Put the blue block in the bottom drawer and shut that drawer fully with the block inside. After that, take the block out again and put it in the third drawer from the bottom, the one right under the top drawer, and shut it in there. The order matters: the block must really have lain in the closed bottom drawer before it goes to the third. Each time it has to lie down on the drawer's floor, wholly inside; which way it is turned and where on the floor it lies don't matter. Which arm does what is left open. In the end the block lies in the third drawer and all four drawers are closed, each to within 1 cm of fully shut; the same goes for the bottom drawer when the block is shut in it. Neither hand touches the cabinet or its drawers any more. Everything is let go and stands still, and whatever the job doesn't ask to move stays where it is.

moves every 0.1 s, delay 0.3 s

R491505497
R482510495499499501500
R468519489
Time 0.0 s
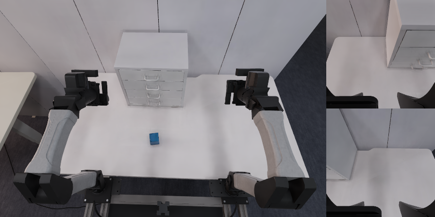C559 R573670364502566576600500498073 L421671366504567574600499495073

R459530485497500502500
R451540480495501502500
R447543480495503502500
R444543481496505502500
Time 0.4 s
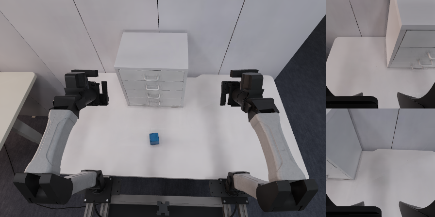C559 R563672362497565576600501503073 L421671366504567574600499495073

R444542481497506502500
R445542484498507502500
R446546485497508502500
R446549485496508501500
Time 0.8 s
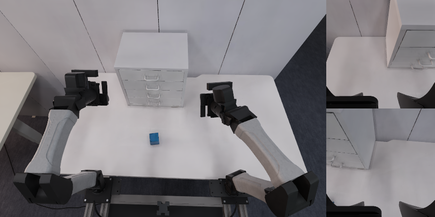C559 R544682355492568573600502509073 L421671366504567574600499495073

R445548484497507501500
R444547484498507502500
R443546484498506502500
R443544485498506502500
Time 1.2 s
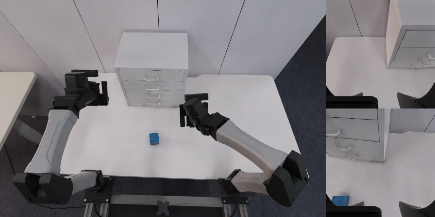C559 R523694349489570570599504511073 L421671366504567574600499495073

R441539487499506503500
R445530491500505505500
R450526492501505505500
R464521495501505504500
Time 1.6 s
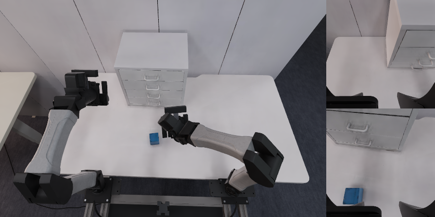C559 R500711341490574566599503512073 L421671366504567574600499495073

R473519496501504502500
R487514499500504501500
R495510501500504499500
R501508502500503499500
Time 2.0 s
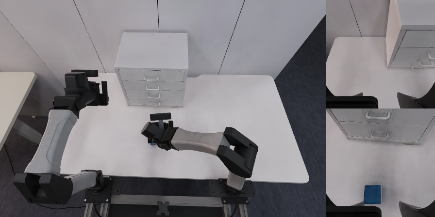C559 R487717338486574566599508511073 L421671366504567574600499495073

R503508502500503498500
R505510501500502497500
R505510500500502497500
R505509500500502497500
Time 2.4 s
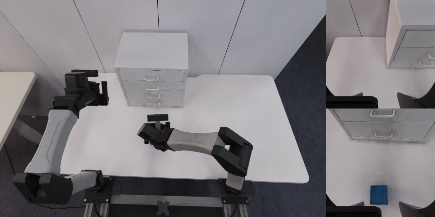C559 R483717338485573567599511510073 L421671366504567574600499495073

R504507500
R503504499
R502502499
R502501499
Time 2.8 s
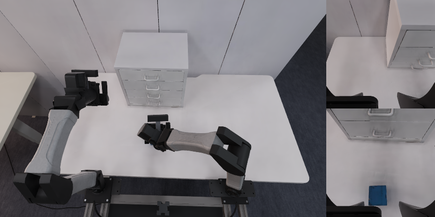C559 R484719338488573567599509508073 L421671366504567574600499495073

R502501498
R502502498
R502501498
R501501499
R501501499
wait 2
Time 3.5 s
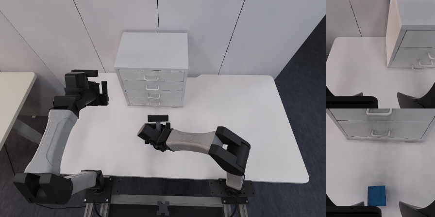C559 R484719338489573567599509507073 L421671366504567574600499495073

hold
R496508503499499499500
R491515507499498497500
R487522511498498496500
R482523514498498497500
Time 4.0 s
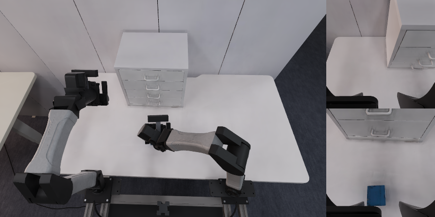C559 R484720338489573567599508507073 L421671366504567574600499495073

R482518513499497499500
R485514512499497500500
R489513510499498501500
R490513509499498501500
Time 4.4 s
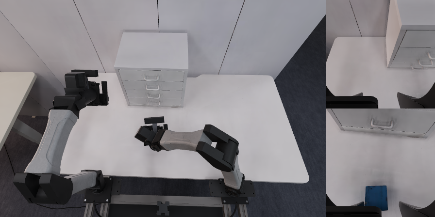C559 R482729339494576565600501508073 L421671366504567574600499495073

R491514508499498501500
R491514507498498501500
R491507507499499503500
R490501508500499504500
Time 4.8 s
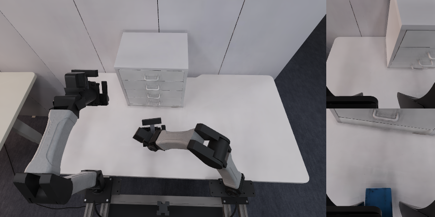C559 R481735340496577564599497510073 L421671366504567574600499495073

R490496508500499505500
R491495508500499505500
R492496508500499504500
R492496507500499504500
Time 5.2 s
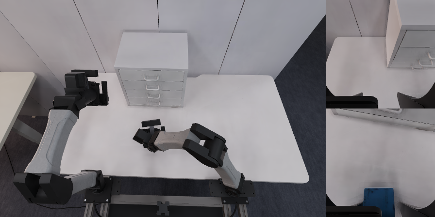C559 R481739340497578563599495511073 L421671366504567574600499495073

R493496506500500503500
R494497504
R496498501
hold
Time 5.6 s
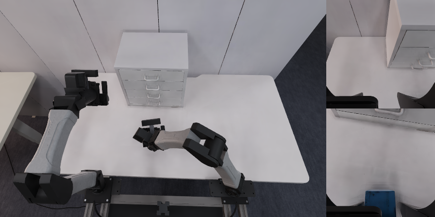C559 R480738341495578563599497511073 L421671366504567574600499495073

R502502499
R502502499
R502502499
R502502499
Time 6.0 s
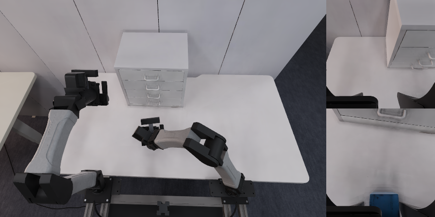C559 R479737342493577563599499511073 L421671366504567574600499495073

R502501499
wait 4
R501500500500500500460
R501500500500500500460
R501500500500500500460
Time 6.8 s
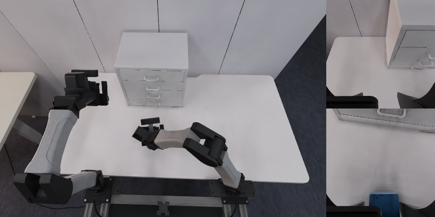C559 R479738342494578563599499511073 L421671366504567574600499495073

R501500500500500500460
R501500500500500500460
R501500500500500500460
R501491500 L505506501500498496460
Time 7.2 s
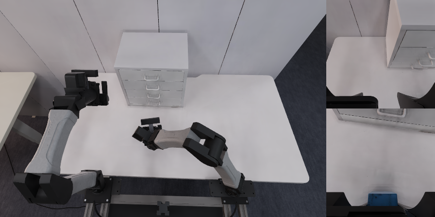C559 R479738342494578563599499511047 L421671366504567574600499495073

R501482500501499501490 L511511501500496492460
R502467502502499502490 L520522502499493486472
R503452505503499503490 L528533500498491481493
R505440518504498505490 L537544501497488474511
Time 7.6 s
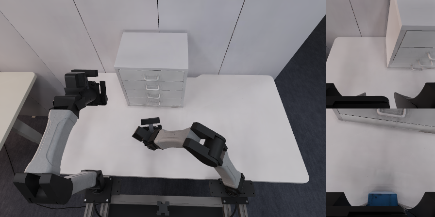C559 R479738342494578563599499511047 L421671366504567574600498496049

R508436529506498507490 L542547503498485469500
R512441541506498507490 L547548505499483465500
R515448547506497506490 L550545508500482462500
R514453548505496506490 L551543510501481460500
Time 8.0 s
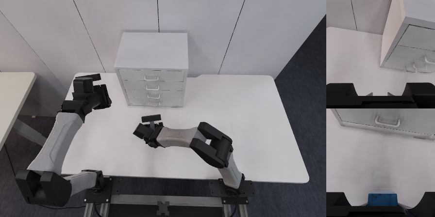C559 R482729344493577563599498512047 L429681366509567574598482505031

R512453548506495506490 L551541513502480460500
R508453544506494507490 L551542515501480459500
R504452540507494508490 L551542517501479459500
R499455532507494508490 L548535522502479460500
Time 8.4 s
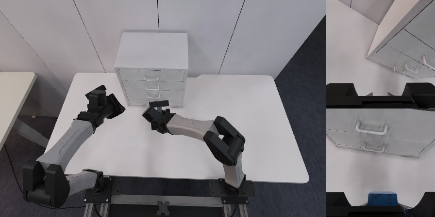C559 R490719358493576565599500510047 L443697365518565574585452522031

R497459526507495507490 L546528526503479461500
R493466517506495507490 L541518531504479462500
R491471510506496506490 L538512534505479464500
R491474506506497506490 L532506533505481467500
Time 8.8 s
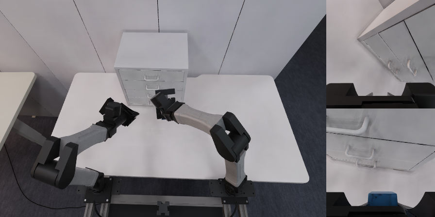C559 R495712369490575566599502512047 L459715367527561574558428538031

R491474506506498506490 L528502532505483470500
R491474506506499506490 L522495530505486475500
R491474506506499506490 L518491528505488479500
R492476506506499505490 L511492517504492486500
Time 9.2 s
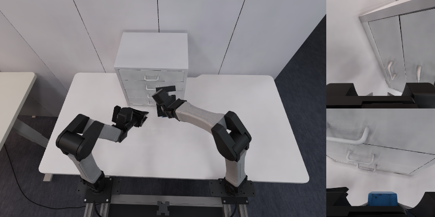C559 R496711371488574566599503515047 L471725375530554579527416547031

R493481505505499504490 L505497508501495492500
R495490503503500503490 L501503501499497496500
R498499500 L500507499498498498500
R500504499 L500508498
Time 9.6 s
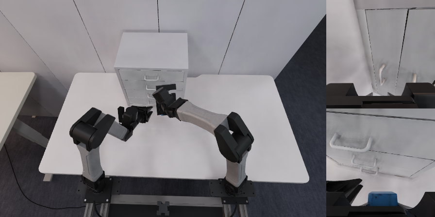C559 R494705373484571569599507516047 L477722383531543585505410544031

R501505498 L500508498
R501505498 L501509497
R501504499 L501507497
R502504499 L500504498
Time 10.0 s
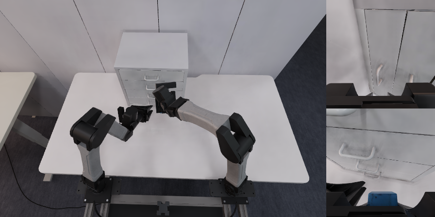C559 R493703374483569570598508516047 L476721383530543585503410544031

R502504499 L499502499
R501504499
R501504499
R501504499
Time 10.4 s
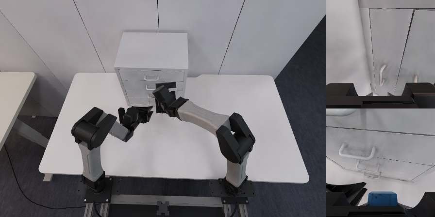C559 R493703373483569570598508516047 L477723383530544585503411545031

R502504499
R502504499
R501504499
R501504498
R501504499
R501503500
R501503500
R501503499
R501503500
R500503500
R500503500
R500502500
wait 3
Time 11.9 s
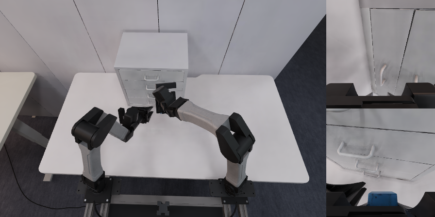C559 R493704373483570570598508516047 L477723382530544585503411545031

L502502506
L503505512
L506506518
L508502522
L507499525
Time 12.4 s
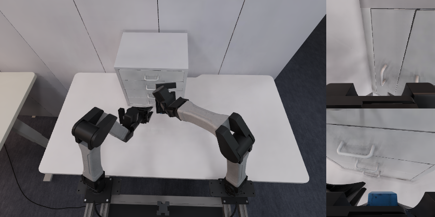C559 R493704373483570570598508516047 L477725382530545584504412547031

L506500524
L504502523
L504504522
L503502515
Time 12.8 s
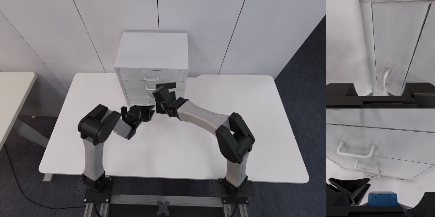C559 R493704373484570570598508516047 L479727388530545584503411546031

L501501510
L500500504
L500500504
L500500504
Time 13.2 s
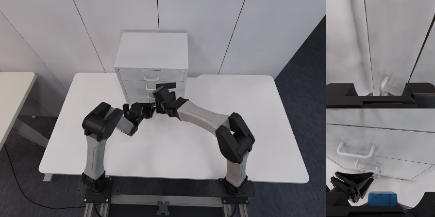C559 R493704373484570570598508516047 L480728393530543585503411545031

L500500504
L500500504499501500469
L499500502499500500469
L500501500499500501482
hold
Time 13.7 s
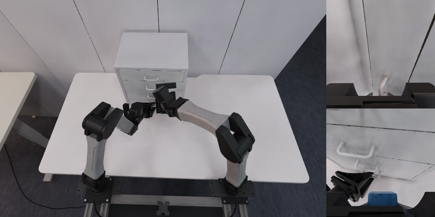C559 R493704373484570570598508516047 L481728394530543585503411545019

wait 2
L499499492
L499499484
L499500470
L496500459
L496499450
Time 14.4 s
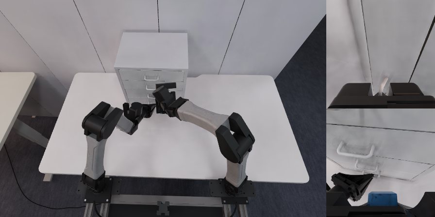C559 R493704373484570570598508516047 L481729393531544584504411545004

L496499448
L495499447
L495498447
L495498447
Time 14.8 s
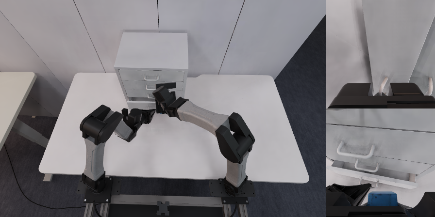C559 R494704373484570570598507516047 L480728380531545584504411546004

L495498447
L495498451
L495497456
L495497465
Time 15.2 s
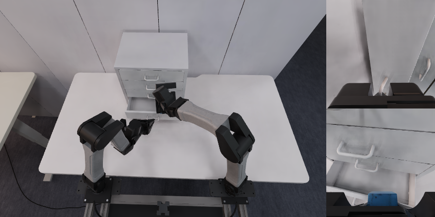C559 R494704373484570570598507516047 L479728366531545584504411546004

L496497471
L496497482
L496497489
L496497494
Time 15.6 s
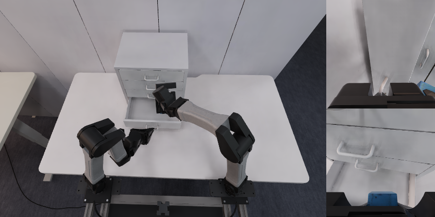C559 R494704373484570570598507516047 L479728352530545584504411546004

L497497494
L497497494
L497497494
L497497495
L497497498
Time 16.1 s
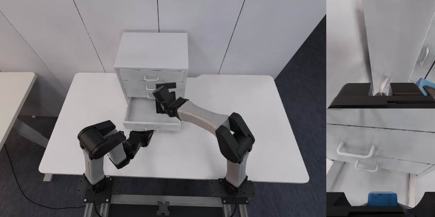C559 R494704373484570570598507516047 L479728351530545584504411546004

L497496501
L497497502
L498497502
L499497502
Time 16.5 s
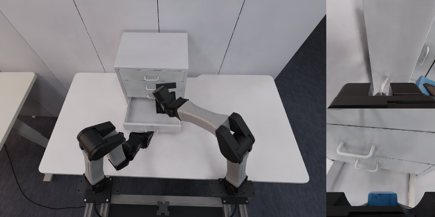C559 R494704373484570570598507516047 L478728348531545584504411546004

L499497502
L499497502
L499497502
L499497502
L499497502
L499498502
L499498502
L499498502
L499498502
L499498502
L499498502
L499498502
L500498502
L500498502
R500509501499500499490 L500498502
R500518502498500498490 L500498502
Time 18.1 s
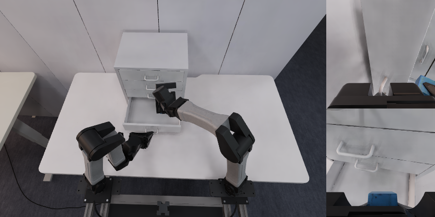C559 R494704373484570570598507516047 L478728348531545584505411546005

R500530504496499496490 L500498502
R499538506496499496490 L500498502
R498540508496499496490 L500498502
R497537510497499497490 L500499502
R497529511498500499490 L500499502
R496520511500500500490 L500499502
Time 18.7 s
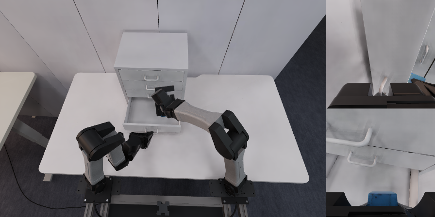C559 R494714373488574566599503516047 L478728348531545584505411546005

R495512511501500502490 L500499502
R495508510501499502490 L500499502
R496508509 L500499502
R497510508500499501490 L500499502
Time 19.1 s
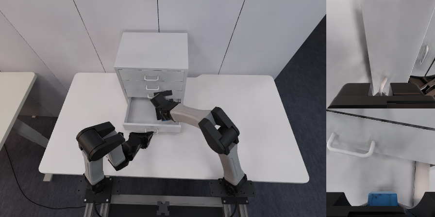C559 R494726373492578561599498516047 L478728348531545584505411546005

R497507507
R497504506
R497500505501500502529
R498499505501500503529
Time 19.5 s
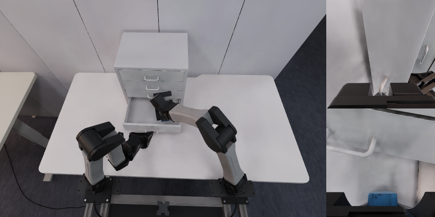C559 R494729374492579561599497516047 L478728348531545584505411546005

R498500505501500502527
R499500504501500502508
R499501502
hold
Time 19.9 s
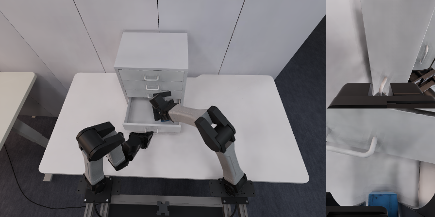C559 R494729375492578562599498516071 L478728348531545584505411546005

R500502498
R500494498500499501500
R501486498501499502500
R502472497503499503500
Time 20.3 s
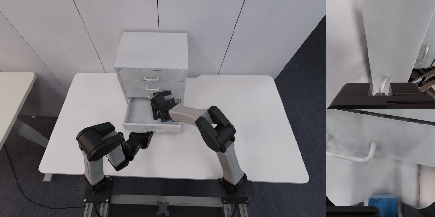C559 R493729376491577563599499515075 L478728348531545584505411546005

R503458495505500505500
R505447491507500507500
R507444487508500507500
R508454485506500506500 L500499508
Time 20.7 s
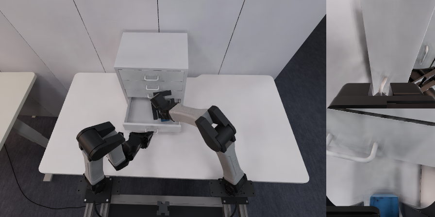C559 R493727376489577563599500516075 L478728349530545584505411546005

R506467485504500504500 L501499516
R505482488 L501499529
R504492490 L502499537
R504495491 L504499542
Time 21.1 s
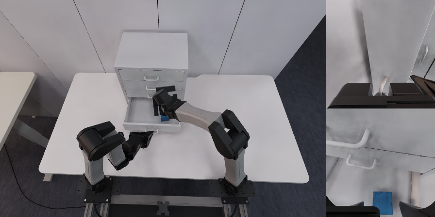C559 R494712375484571569598506517075 L478728350530545584505411545005

R504495491 L506500544499503498496
R504494492 L506500545499504498496
R503494492 L506500546498504498496
R502493494 L507500544498504498496
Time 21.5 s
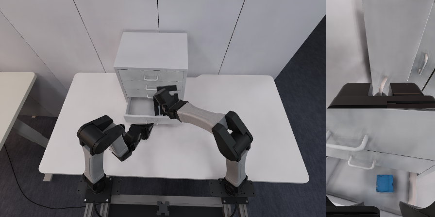C559 R495710374483570569598507517075 L478728363528544586504411544005

R501494495 L507501543497504498496
R501497496 L506501537497504498496
R502502497 L506501531497504498496
R503503499 L506502521497504498496
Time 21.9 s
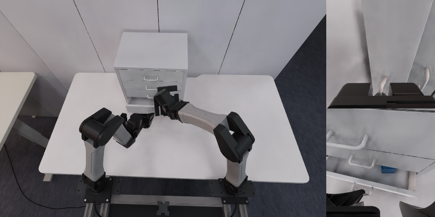C559 R495709373482570570598508517075 L479728382527543586504410543005

R503503500 L506502515497504498496
R501502500 L506502512497504497496
L506502511497504497496
L506502506497504497496
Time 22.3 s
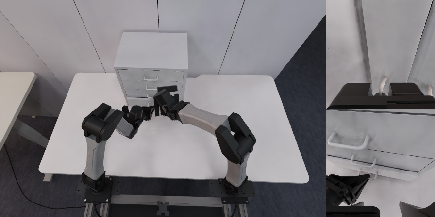C559 R495709372483570569598507517075 L480728391527543586504410543005

L505502501496504497496
L505502501497504497496
L506501501497504497496
L506502501497504498496
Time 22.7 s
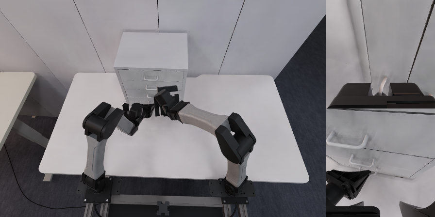C559 R495709372483570569598507516075 L480728394527543586504410543005

L505502501497504498496
L505501501497503498496
L505501501497503498496
L505501501497503498496
L505501501497503498496
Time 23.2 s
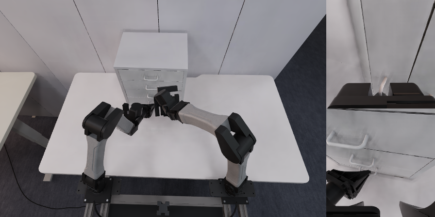C559 R495709372483570569598507516075 L480728394528543586504410544005

L505501501497503498496
L505501501498502498496
L505501501498502498496
L505501493498502498496
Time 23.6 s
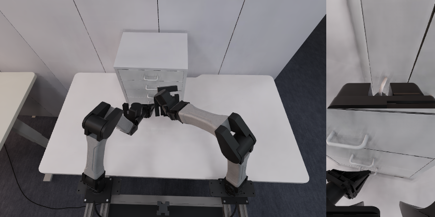C559 R495709372483570569598507516075 L480728394529543585504410544005

L505501484498502498496
L504501470498502498496
L503501457498502498496
L503502444497502499496
L502502440496502499496
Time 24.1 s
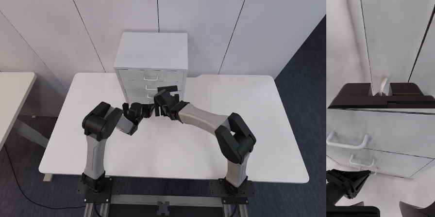C559 R495709372483570569598507516075 L480728393529543586504410543005

L502501438496502499496
L502501438497502499496
L502501439497502499496
L502500440498502499496
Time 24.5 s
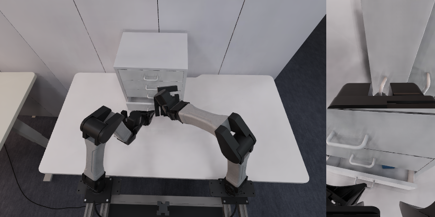C559 R495709372483570569598507516075 L479728378529543586504410543005

L502500443498502499496
L502500447498502499496
L502499456498502498496
L502499463498503498496
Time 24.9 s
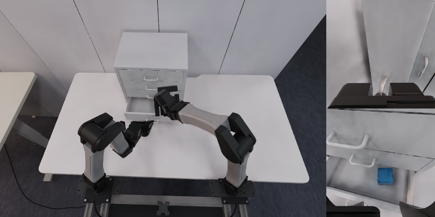C559 R495709372483570569598507516075 L478728362528543586504410544005

L503499473498503498496
L503499480498503498496
L503499485498503498496
L503499486498503498496
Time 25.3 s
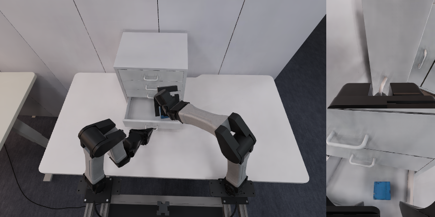C559 R495709372483570569598507516075 L477728353528543586504410544005

L503499486498504498496
L503499488498503498496
L504499492499503498496
L505499495499503499496
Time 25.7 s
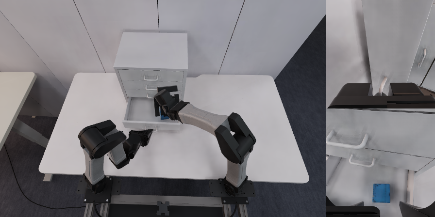C559 R495709372484570569598507516075 L477728351528544586504410544005

L504499497
L504499498
L504499498
L504499499
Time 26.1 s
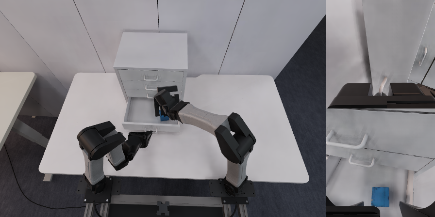C559 R495709372484570569598507516075 L477728349528544585504411545005

L503499499
L503499499
L504499499
L504499499
L503499500
L502499500
L502499500
L503499499
R499508503499500499500 L503499499
R497516506498501498500 L503499500
R495527509496501496500
R493531511496500496500 L502499500
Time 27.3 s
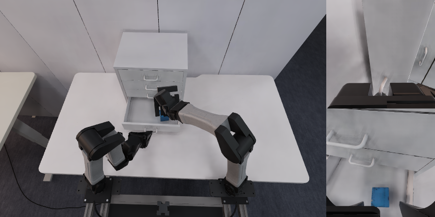C559 R495709372484570569598507516075 L477728349528545585505411545005

R494527511497500497500 L502499500
R495522509498500497500 L502499500
R495515508498500498500 L502499500
R495512509 L502499500
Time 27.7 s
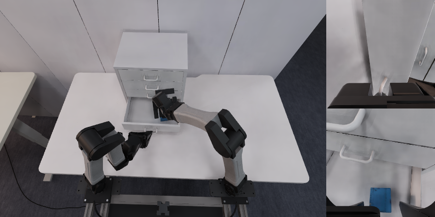C559 R494720373488575565599503516075 L477728349529545585505411545005

R496510507499500499500
R498512505
R498507505
R499501504
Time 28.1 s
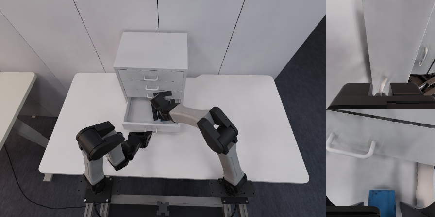C559 R493728374490578562599499516075 L477728349529545585505411546005

R498496505
R498496505
R499496505
R498496504
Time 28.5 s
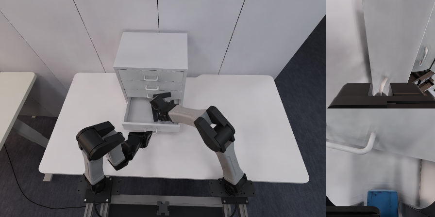C559 R493731374491579561599499516075 L477728349529545585505411546005

R499496504
R499496503
R500497503
R500498502
R501499502
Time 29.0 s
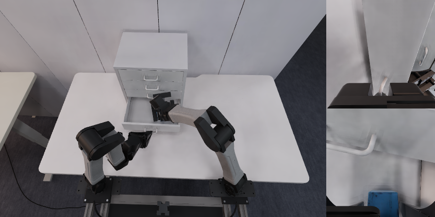C559 R493730375491578562599499516075 L477728349529545585505411546005

hold
hold
hold
hold
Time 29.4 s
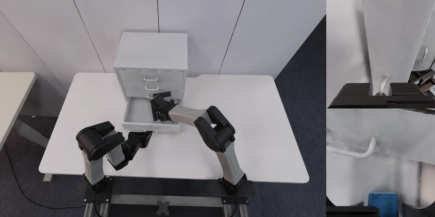C559 R493730375491578562599499516075 L477728349529545585505411546005

hold
R499499499499500500460
R499499499499500500460
R500500499499500500460
R502502498499501499460
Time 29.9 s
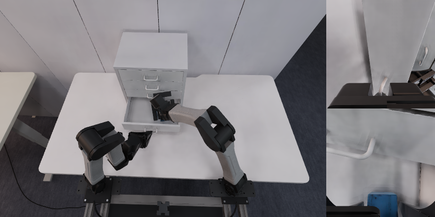C559 R493730376491578562599499516067 L477728349529545585505411546005

R502503497499501499460
R502502498499501499460
R502492498500501500490
R501482499502500501490
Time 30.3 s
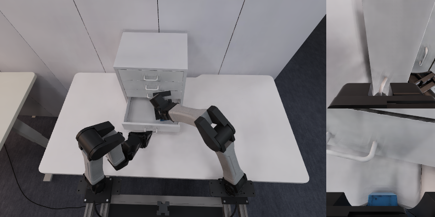C559 R492729376490578562599500516046 L477728349529545585505411546005

R500465499504500504490
R500448499506500505490
R499432499508500508490
R498423499510500509490
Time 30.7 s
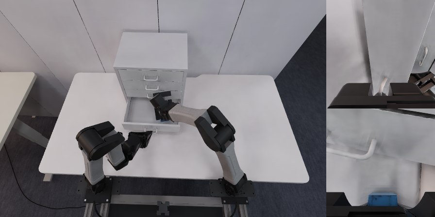C559 R493729375491578562599499516046 L477728349529545585505411546005

R498425500508500508490 L501499509
R498432499506500506490 L501500517
R499437500504500504490 L502500530
R501441498503500502490 L504500538
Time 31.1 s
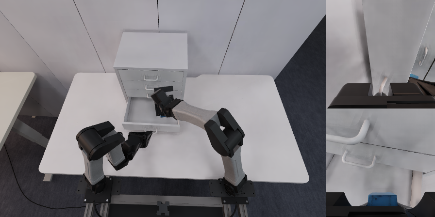C559 R493711375486573567599504516046 L477728350529545585505411546005

R503442497 L504500546
R504441497 L504500548
R505441497 L503501550
R506442497 L502501550
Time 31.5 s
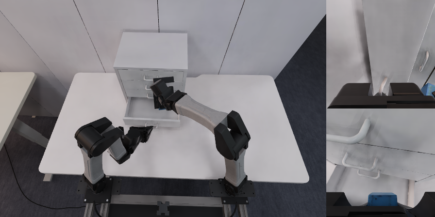C559 R491696377484571569598507516046 L478728361529545584505411546005

R507447496 L502501549
R508454496 L502502548
R509470496497501496490 L502502542
R509485496495500495490 L502502536
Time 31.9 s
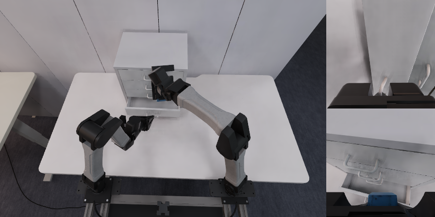C559 R490678378482568571598509517046 L478728375529545584505411546005

R509501495494500494490 L501503526
R508508495495500495490 L501503520
R506509495496500496490 L501503516
R504506497498500497490 L501503515
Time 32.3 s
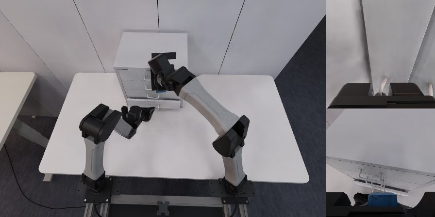C559 R490664379481566572598511516046 L479728389529545584505411546005

R502504499 L500503511
R501503500 L500503507
R500502501 L500503505
L500503505
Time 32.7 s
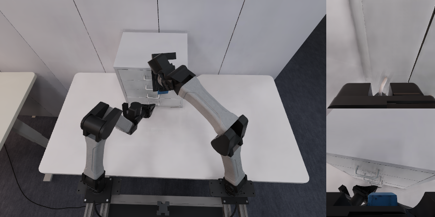C559 R492665377483570570598508516046 L480728394530545584505411546005

L500503505
L500503505
R501497500 L500503505501498499538
R500497500 L500503505501498499538
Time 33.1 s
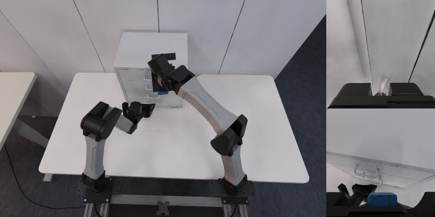C559 R492666377484570569598507516046 L480728394530545584505412546005

R500497500 L499505504500498500532
R500497500 L494514498497497501510
R500497500 L493511499497496501500
R500497500 L493511499497496501500
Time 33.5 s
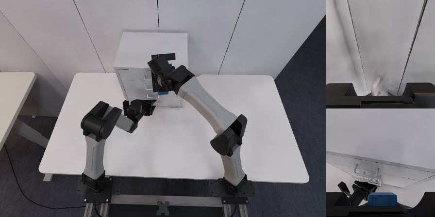C559 R492666377484571569598507516046 L481726395533542585504410543037

R500498500 L493510499497496501500
L491506493498496502500
L489501486500496502500
L486495477502496501500
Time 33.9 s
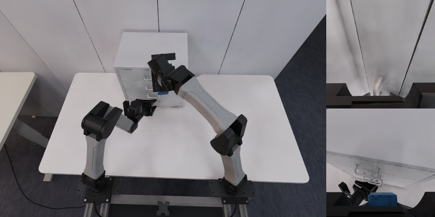C559 R492666378484570569598507516046 L481726395533542584504410543042

L483492469502496502500
L479488461501496503500
L477481459502496503500
L479476463502496505500
L481476469501495506500
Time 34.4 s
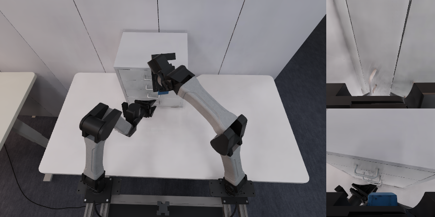C559 R492666378484570569599506516046 L481720391535534587501407536042

L485474477500495508500
L486477481498495509500
L486493487494495511500
L487510493490495512500
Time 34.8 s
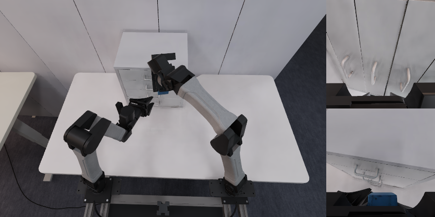C559 R492666378484570569599506516046 L479694384536513592493402516042

L489531503487495513500
L490543510486495513500
L489550508485495513500
L489555504483496512500
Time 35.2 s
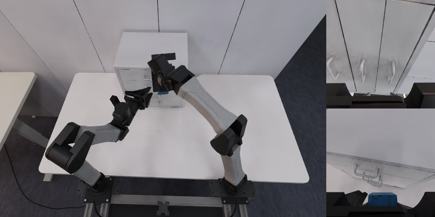C559 R492666378484570569599506516046 L479676382536500593490401503042

L488558501482496512500
L488557500482495512500
L488557500482495511500
L488557500482495511500
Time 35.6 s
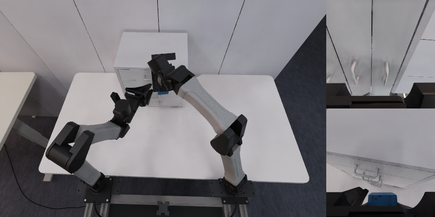C559 R492666378484570569599506516046 L480673384536497593492400500042

L489555500483496510500
L490550498484497509500
L493541497486498508500
L497528497490499506500
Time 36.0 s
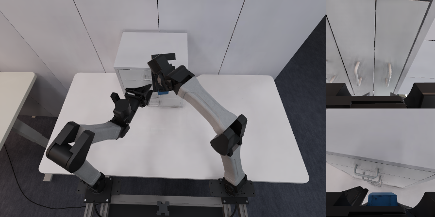C559 R492666378484570569599506516046 L479675385534501594494400503042

L499516498494500503500
L500509498496500502500
L501505498
hold
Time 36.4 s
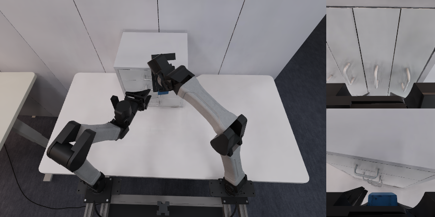C559 R492666378484570569599506516046 L477685384531512594501401513042

L501498499
L501496499
L501496499
L501496500
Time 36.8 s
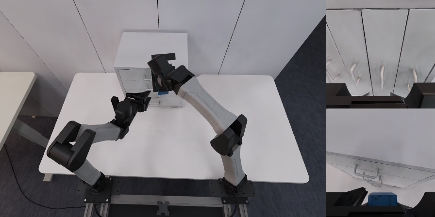C559 R492666378484570569599506516046 L476688384531517594503401517042

L501496500
L501496500
L501496500
L500496500
L500496500
L502497505
L504498511
L505499516
L507499520
L507500522
L506500522
L505501522
L505501521
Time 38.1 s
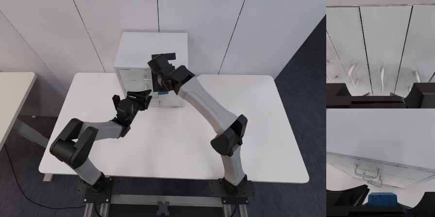C559 R492666378484570570599507516046 L478689387531517594503401517042

L503500516
L502500511
L501500507
L502500506
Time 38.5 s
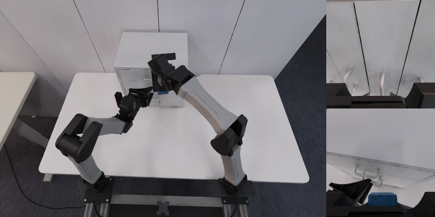C559 R492666378484570570599507516046 L480689393530516594502401516042

L502500506
L502500506
L501500505501501499460
L500500503501501499460
L500499502501500499473
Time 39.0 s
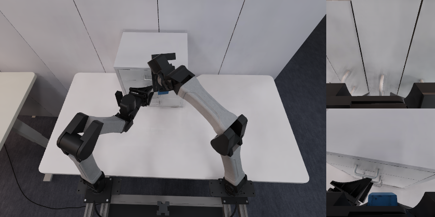C559 R492666378484570570599507516046 L480689393530516594502401516042

L501499501500500500494
hold
hold
hold
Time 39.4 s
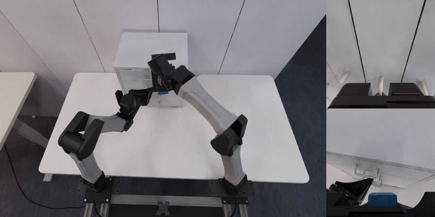C559 R492666378484570570599507516046 L480689394531515594502401516005

L500500491
L499500482
L499500465
L497501451
L496501441
L496500440
L496500440
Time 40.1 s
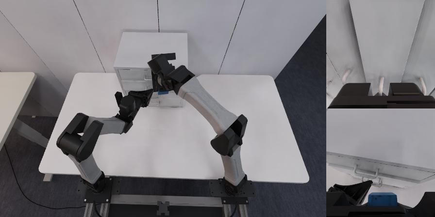C559 R492666378484570570599507516046 L480689390532515594502401515005

L495500440
L495499444
L495499448
L496499458
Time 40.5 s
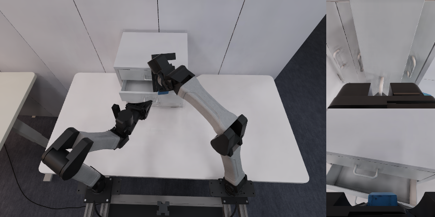C559 R492666378484570570599507516046 L478689369532516594502401516005

L496499466
L497498479
L497498488
L498498493
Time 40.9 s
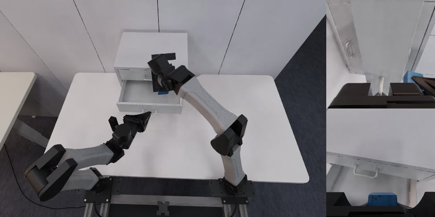C559 R492666378484570570599507516046 L478689355531516594502401516005

L498498493
L498498493
L498498493
L498498495
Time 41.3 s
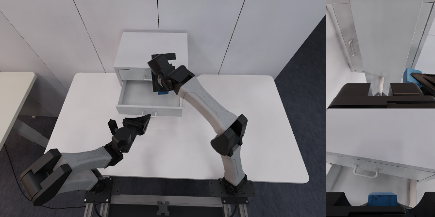C559 R492666378484570570599507516046 L478689354531516594502401516005

L499498497
L499498499
L499498500
L499498500
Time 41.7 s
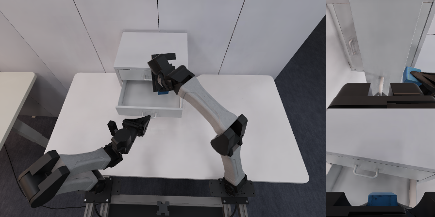C559 R492666378484570570599507516046 L477689352531516594502401516005

L499498501
L499498501
L499498501
L499498501
L499498501
L499498501
hold
R500509501499500499490
R500518502498500498490
R500530502496500497490
R499535503496500497490
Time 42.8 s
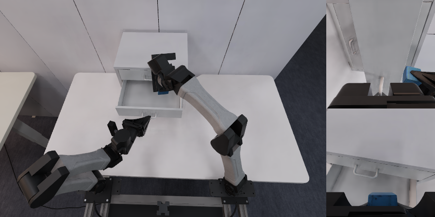C559 R492666378484570570599507516046 L477689352531516594503401516005

R498537505496500497490
R497537507497500497490
R496531508497500498490
R496530508497500498490
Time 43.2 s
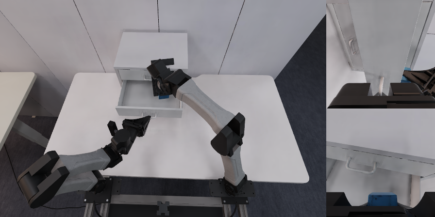C559 R493677377488575565599502516046 L477689352531516594503401516005

R496529507497500498490
R497532506496500497490
R499534505496500496490
R499534505496500496490
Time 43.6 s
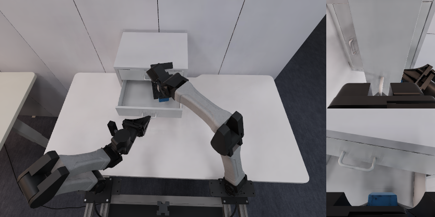C559 R492681378488575565599502516046 L477689352531516594503401516005

R499529505496500497490
R499523505497500498490
R499519505497500498529
R499518504497500498529
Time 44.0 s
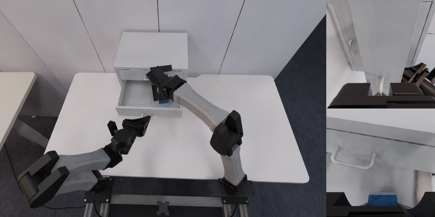C559 R492686378490576564599500516046 L477689352531516594503401516005

R500517504497500498528
R500517504497500498508
R501516503497500498500
R501512501497500498500
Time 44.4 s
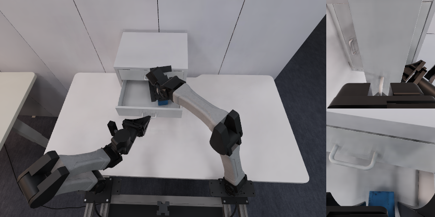C559 R492687378489576564599501516076 L477689352531516594503401516005

R500505500
R500492499501499501500
R500481499502499502500
R500465499505499504500
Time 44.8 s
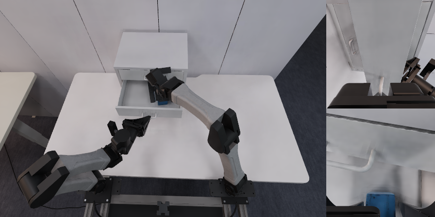C559 R492691379491578562599499515075 L477689352531516594503401516005

R500451499507500506500
R504439496508500508500 L501499510
R510431491509500508500 L501499520
R523436479508500507500 L502499536
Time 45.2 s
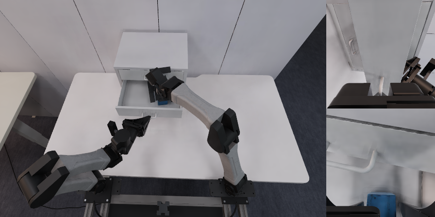C559 R492690379490577563599500516075 L477689352531516594503401516005

R534444471506500506500 L503498550
R543460464504500504500 L504499559
R545473464 L504499562
R541483467 L504499562
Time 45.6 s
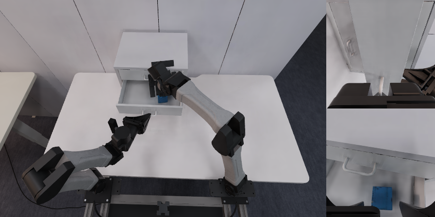C559 R493676378485572568599505516075 L478689357532515594502401516005

R535485470 L504500561
R527486476 L504500554
R522486480 L504500548
R513488487 L503501537
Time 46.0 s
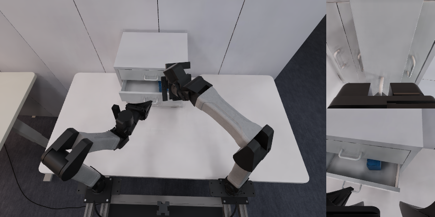C559 R508668366485571568599506515075 L479689378531516594502401516005

R509492491 L503501530
R505494494 L503501525
R505495494 L503501523
R505493495 L502502518
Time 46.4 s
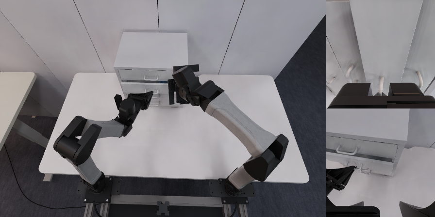C559 R512666362484570569598507516075 L479689390530515594502401515005

R505493495 L502502513
R504493496 L502502510
R503494497 L502502509
R502498498 L502502510
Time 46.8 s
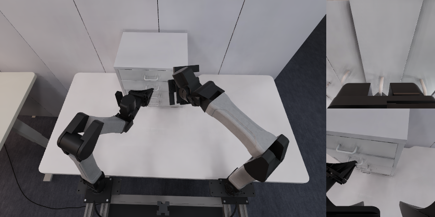C559 R513666361484571569598507516075 L480689393531515594502401515005

L502502508
R500503499 L501501504
L501501504
L502501504
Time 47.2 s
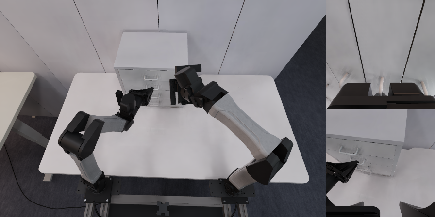C559 R514664361483569570598508516075 L480689394531515594502401515005

L502501504
L501501504
L501501504
L501501504
L502501504
L501502504
L501502504
L501501504499500500540
L502501504499500500540
L501503503499500500540
L501514498496500501528
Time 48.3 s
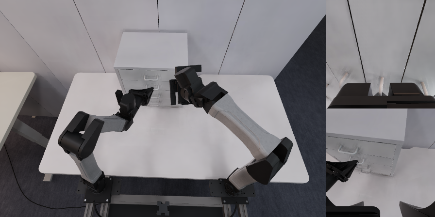C559 R514664360483569570598508516075 L480689394532515594502401515007

L499522495494500502510
L499523495493500502507
L499520495494500501500
L499517495495500501500
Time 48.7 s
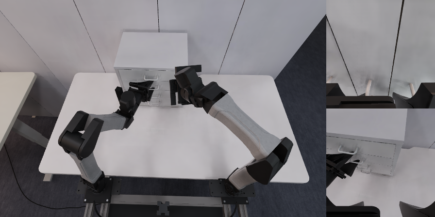C559 R514665360483569570598508516075 L481684397532510594501401511061

L499513496496500501500
L498505490497500501500
L496498483
L492490471
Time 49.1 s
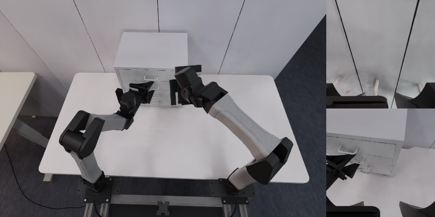C559 R514665360483569570598508516075 L480688396532513594501401513061

L489476464
L490466461504500498500
L492464462505501497500
L494474468503501498500
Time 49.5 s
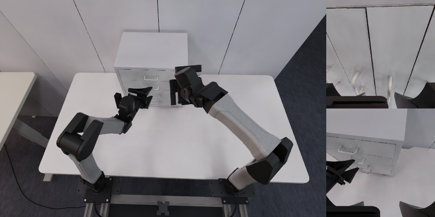C559 R514665360483569570598508516075 L476692389530520593504402520061

L495483474
L498491484
L501494491
L502495495
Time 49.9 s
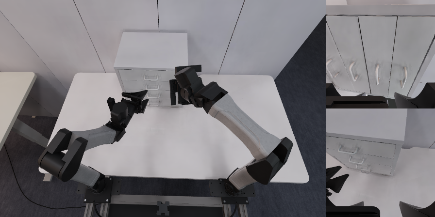C559 R514665360483569570598508516075 L473683378531516594502401516061

L502494496
L502492496
L502492496
L502492497
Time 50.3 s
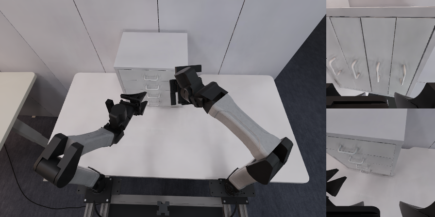C559 R514665360483569570598508516075 L472684377530517594503402517061

L501493498
L501496499
hold
hold
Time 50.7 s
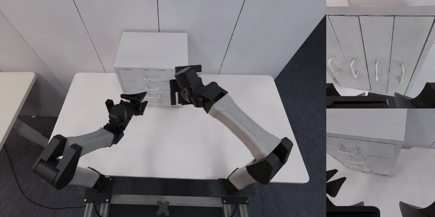C559 R514665360483569570598508516075 L473682376531516594502401516061

hold
hold
hold
hold
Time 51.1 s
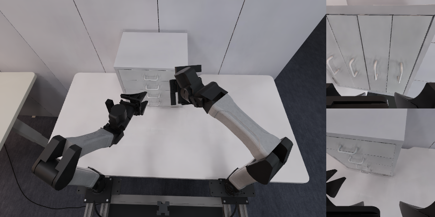C559 R514665361483570570598508516075 L473682376531516594502401516061

hold
hold
hold
hold
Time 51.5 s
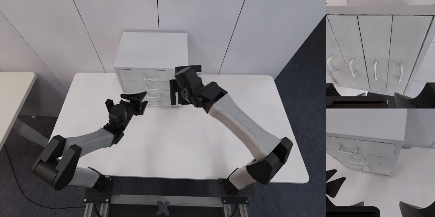C559 R514665361483570570598508516075 L473682376531516594502401516061

hold
hold
hold
hold
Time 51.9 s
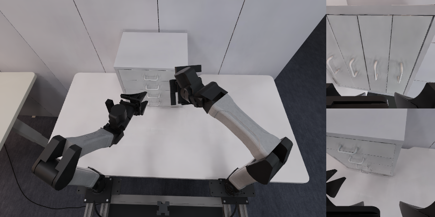C559 R514665361483570570598508516075 L473682376531516594502401516061

done
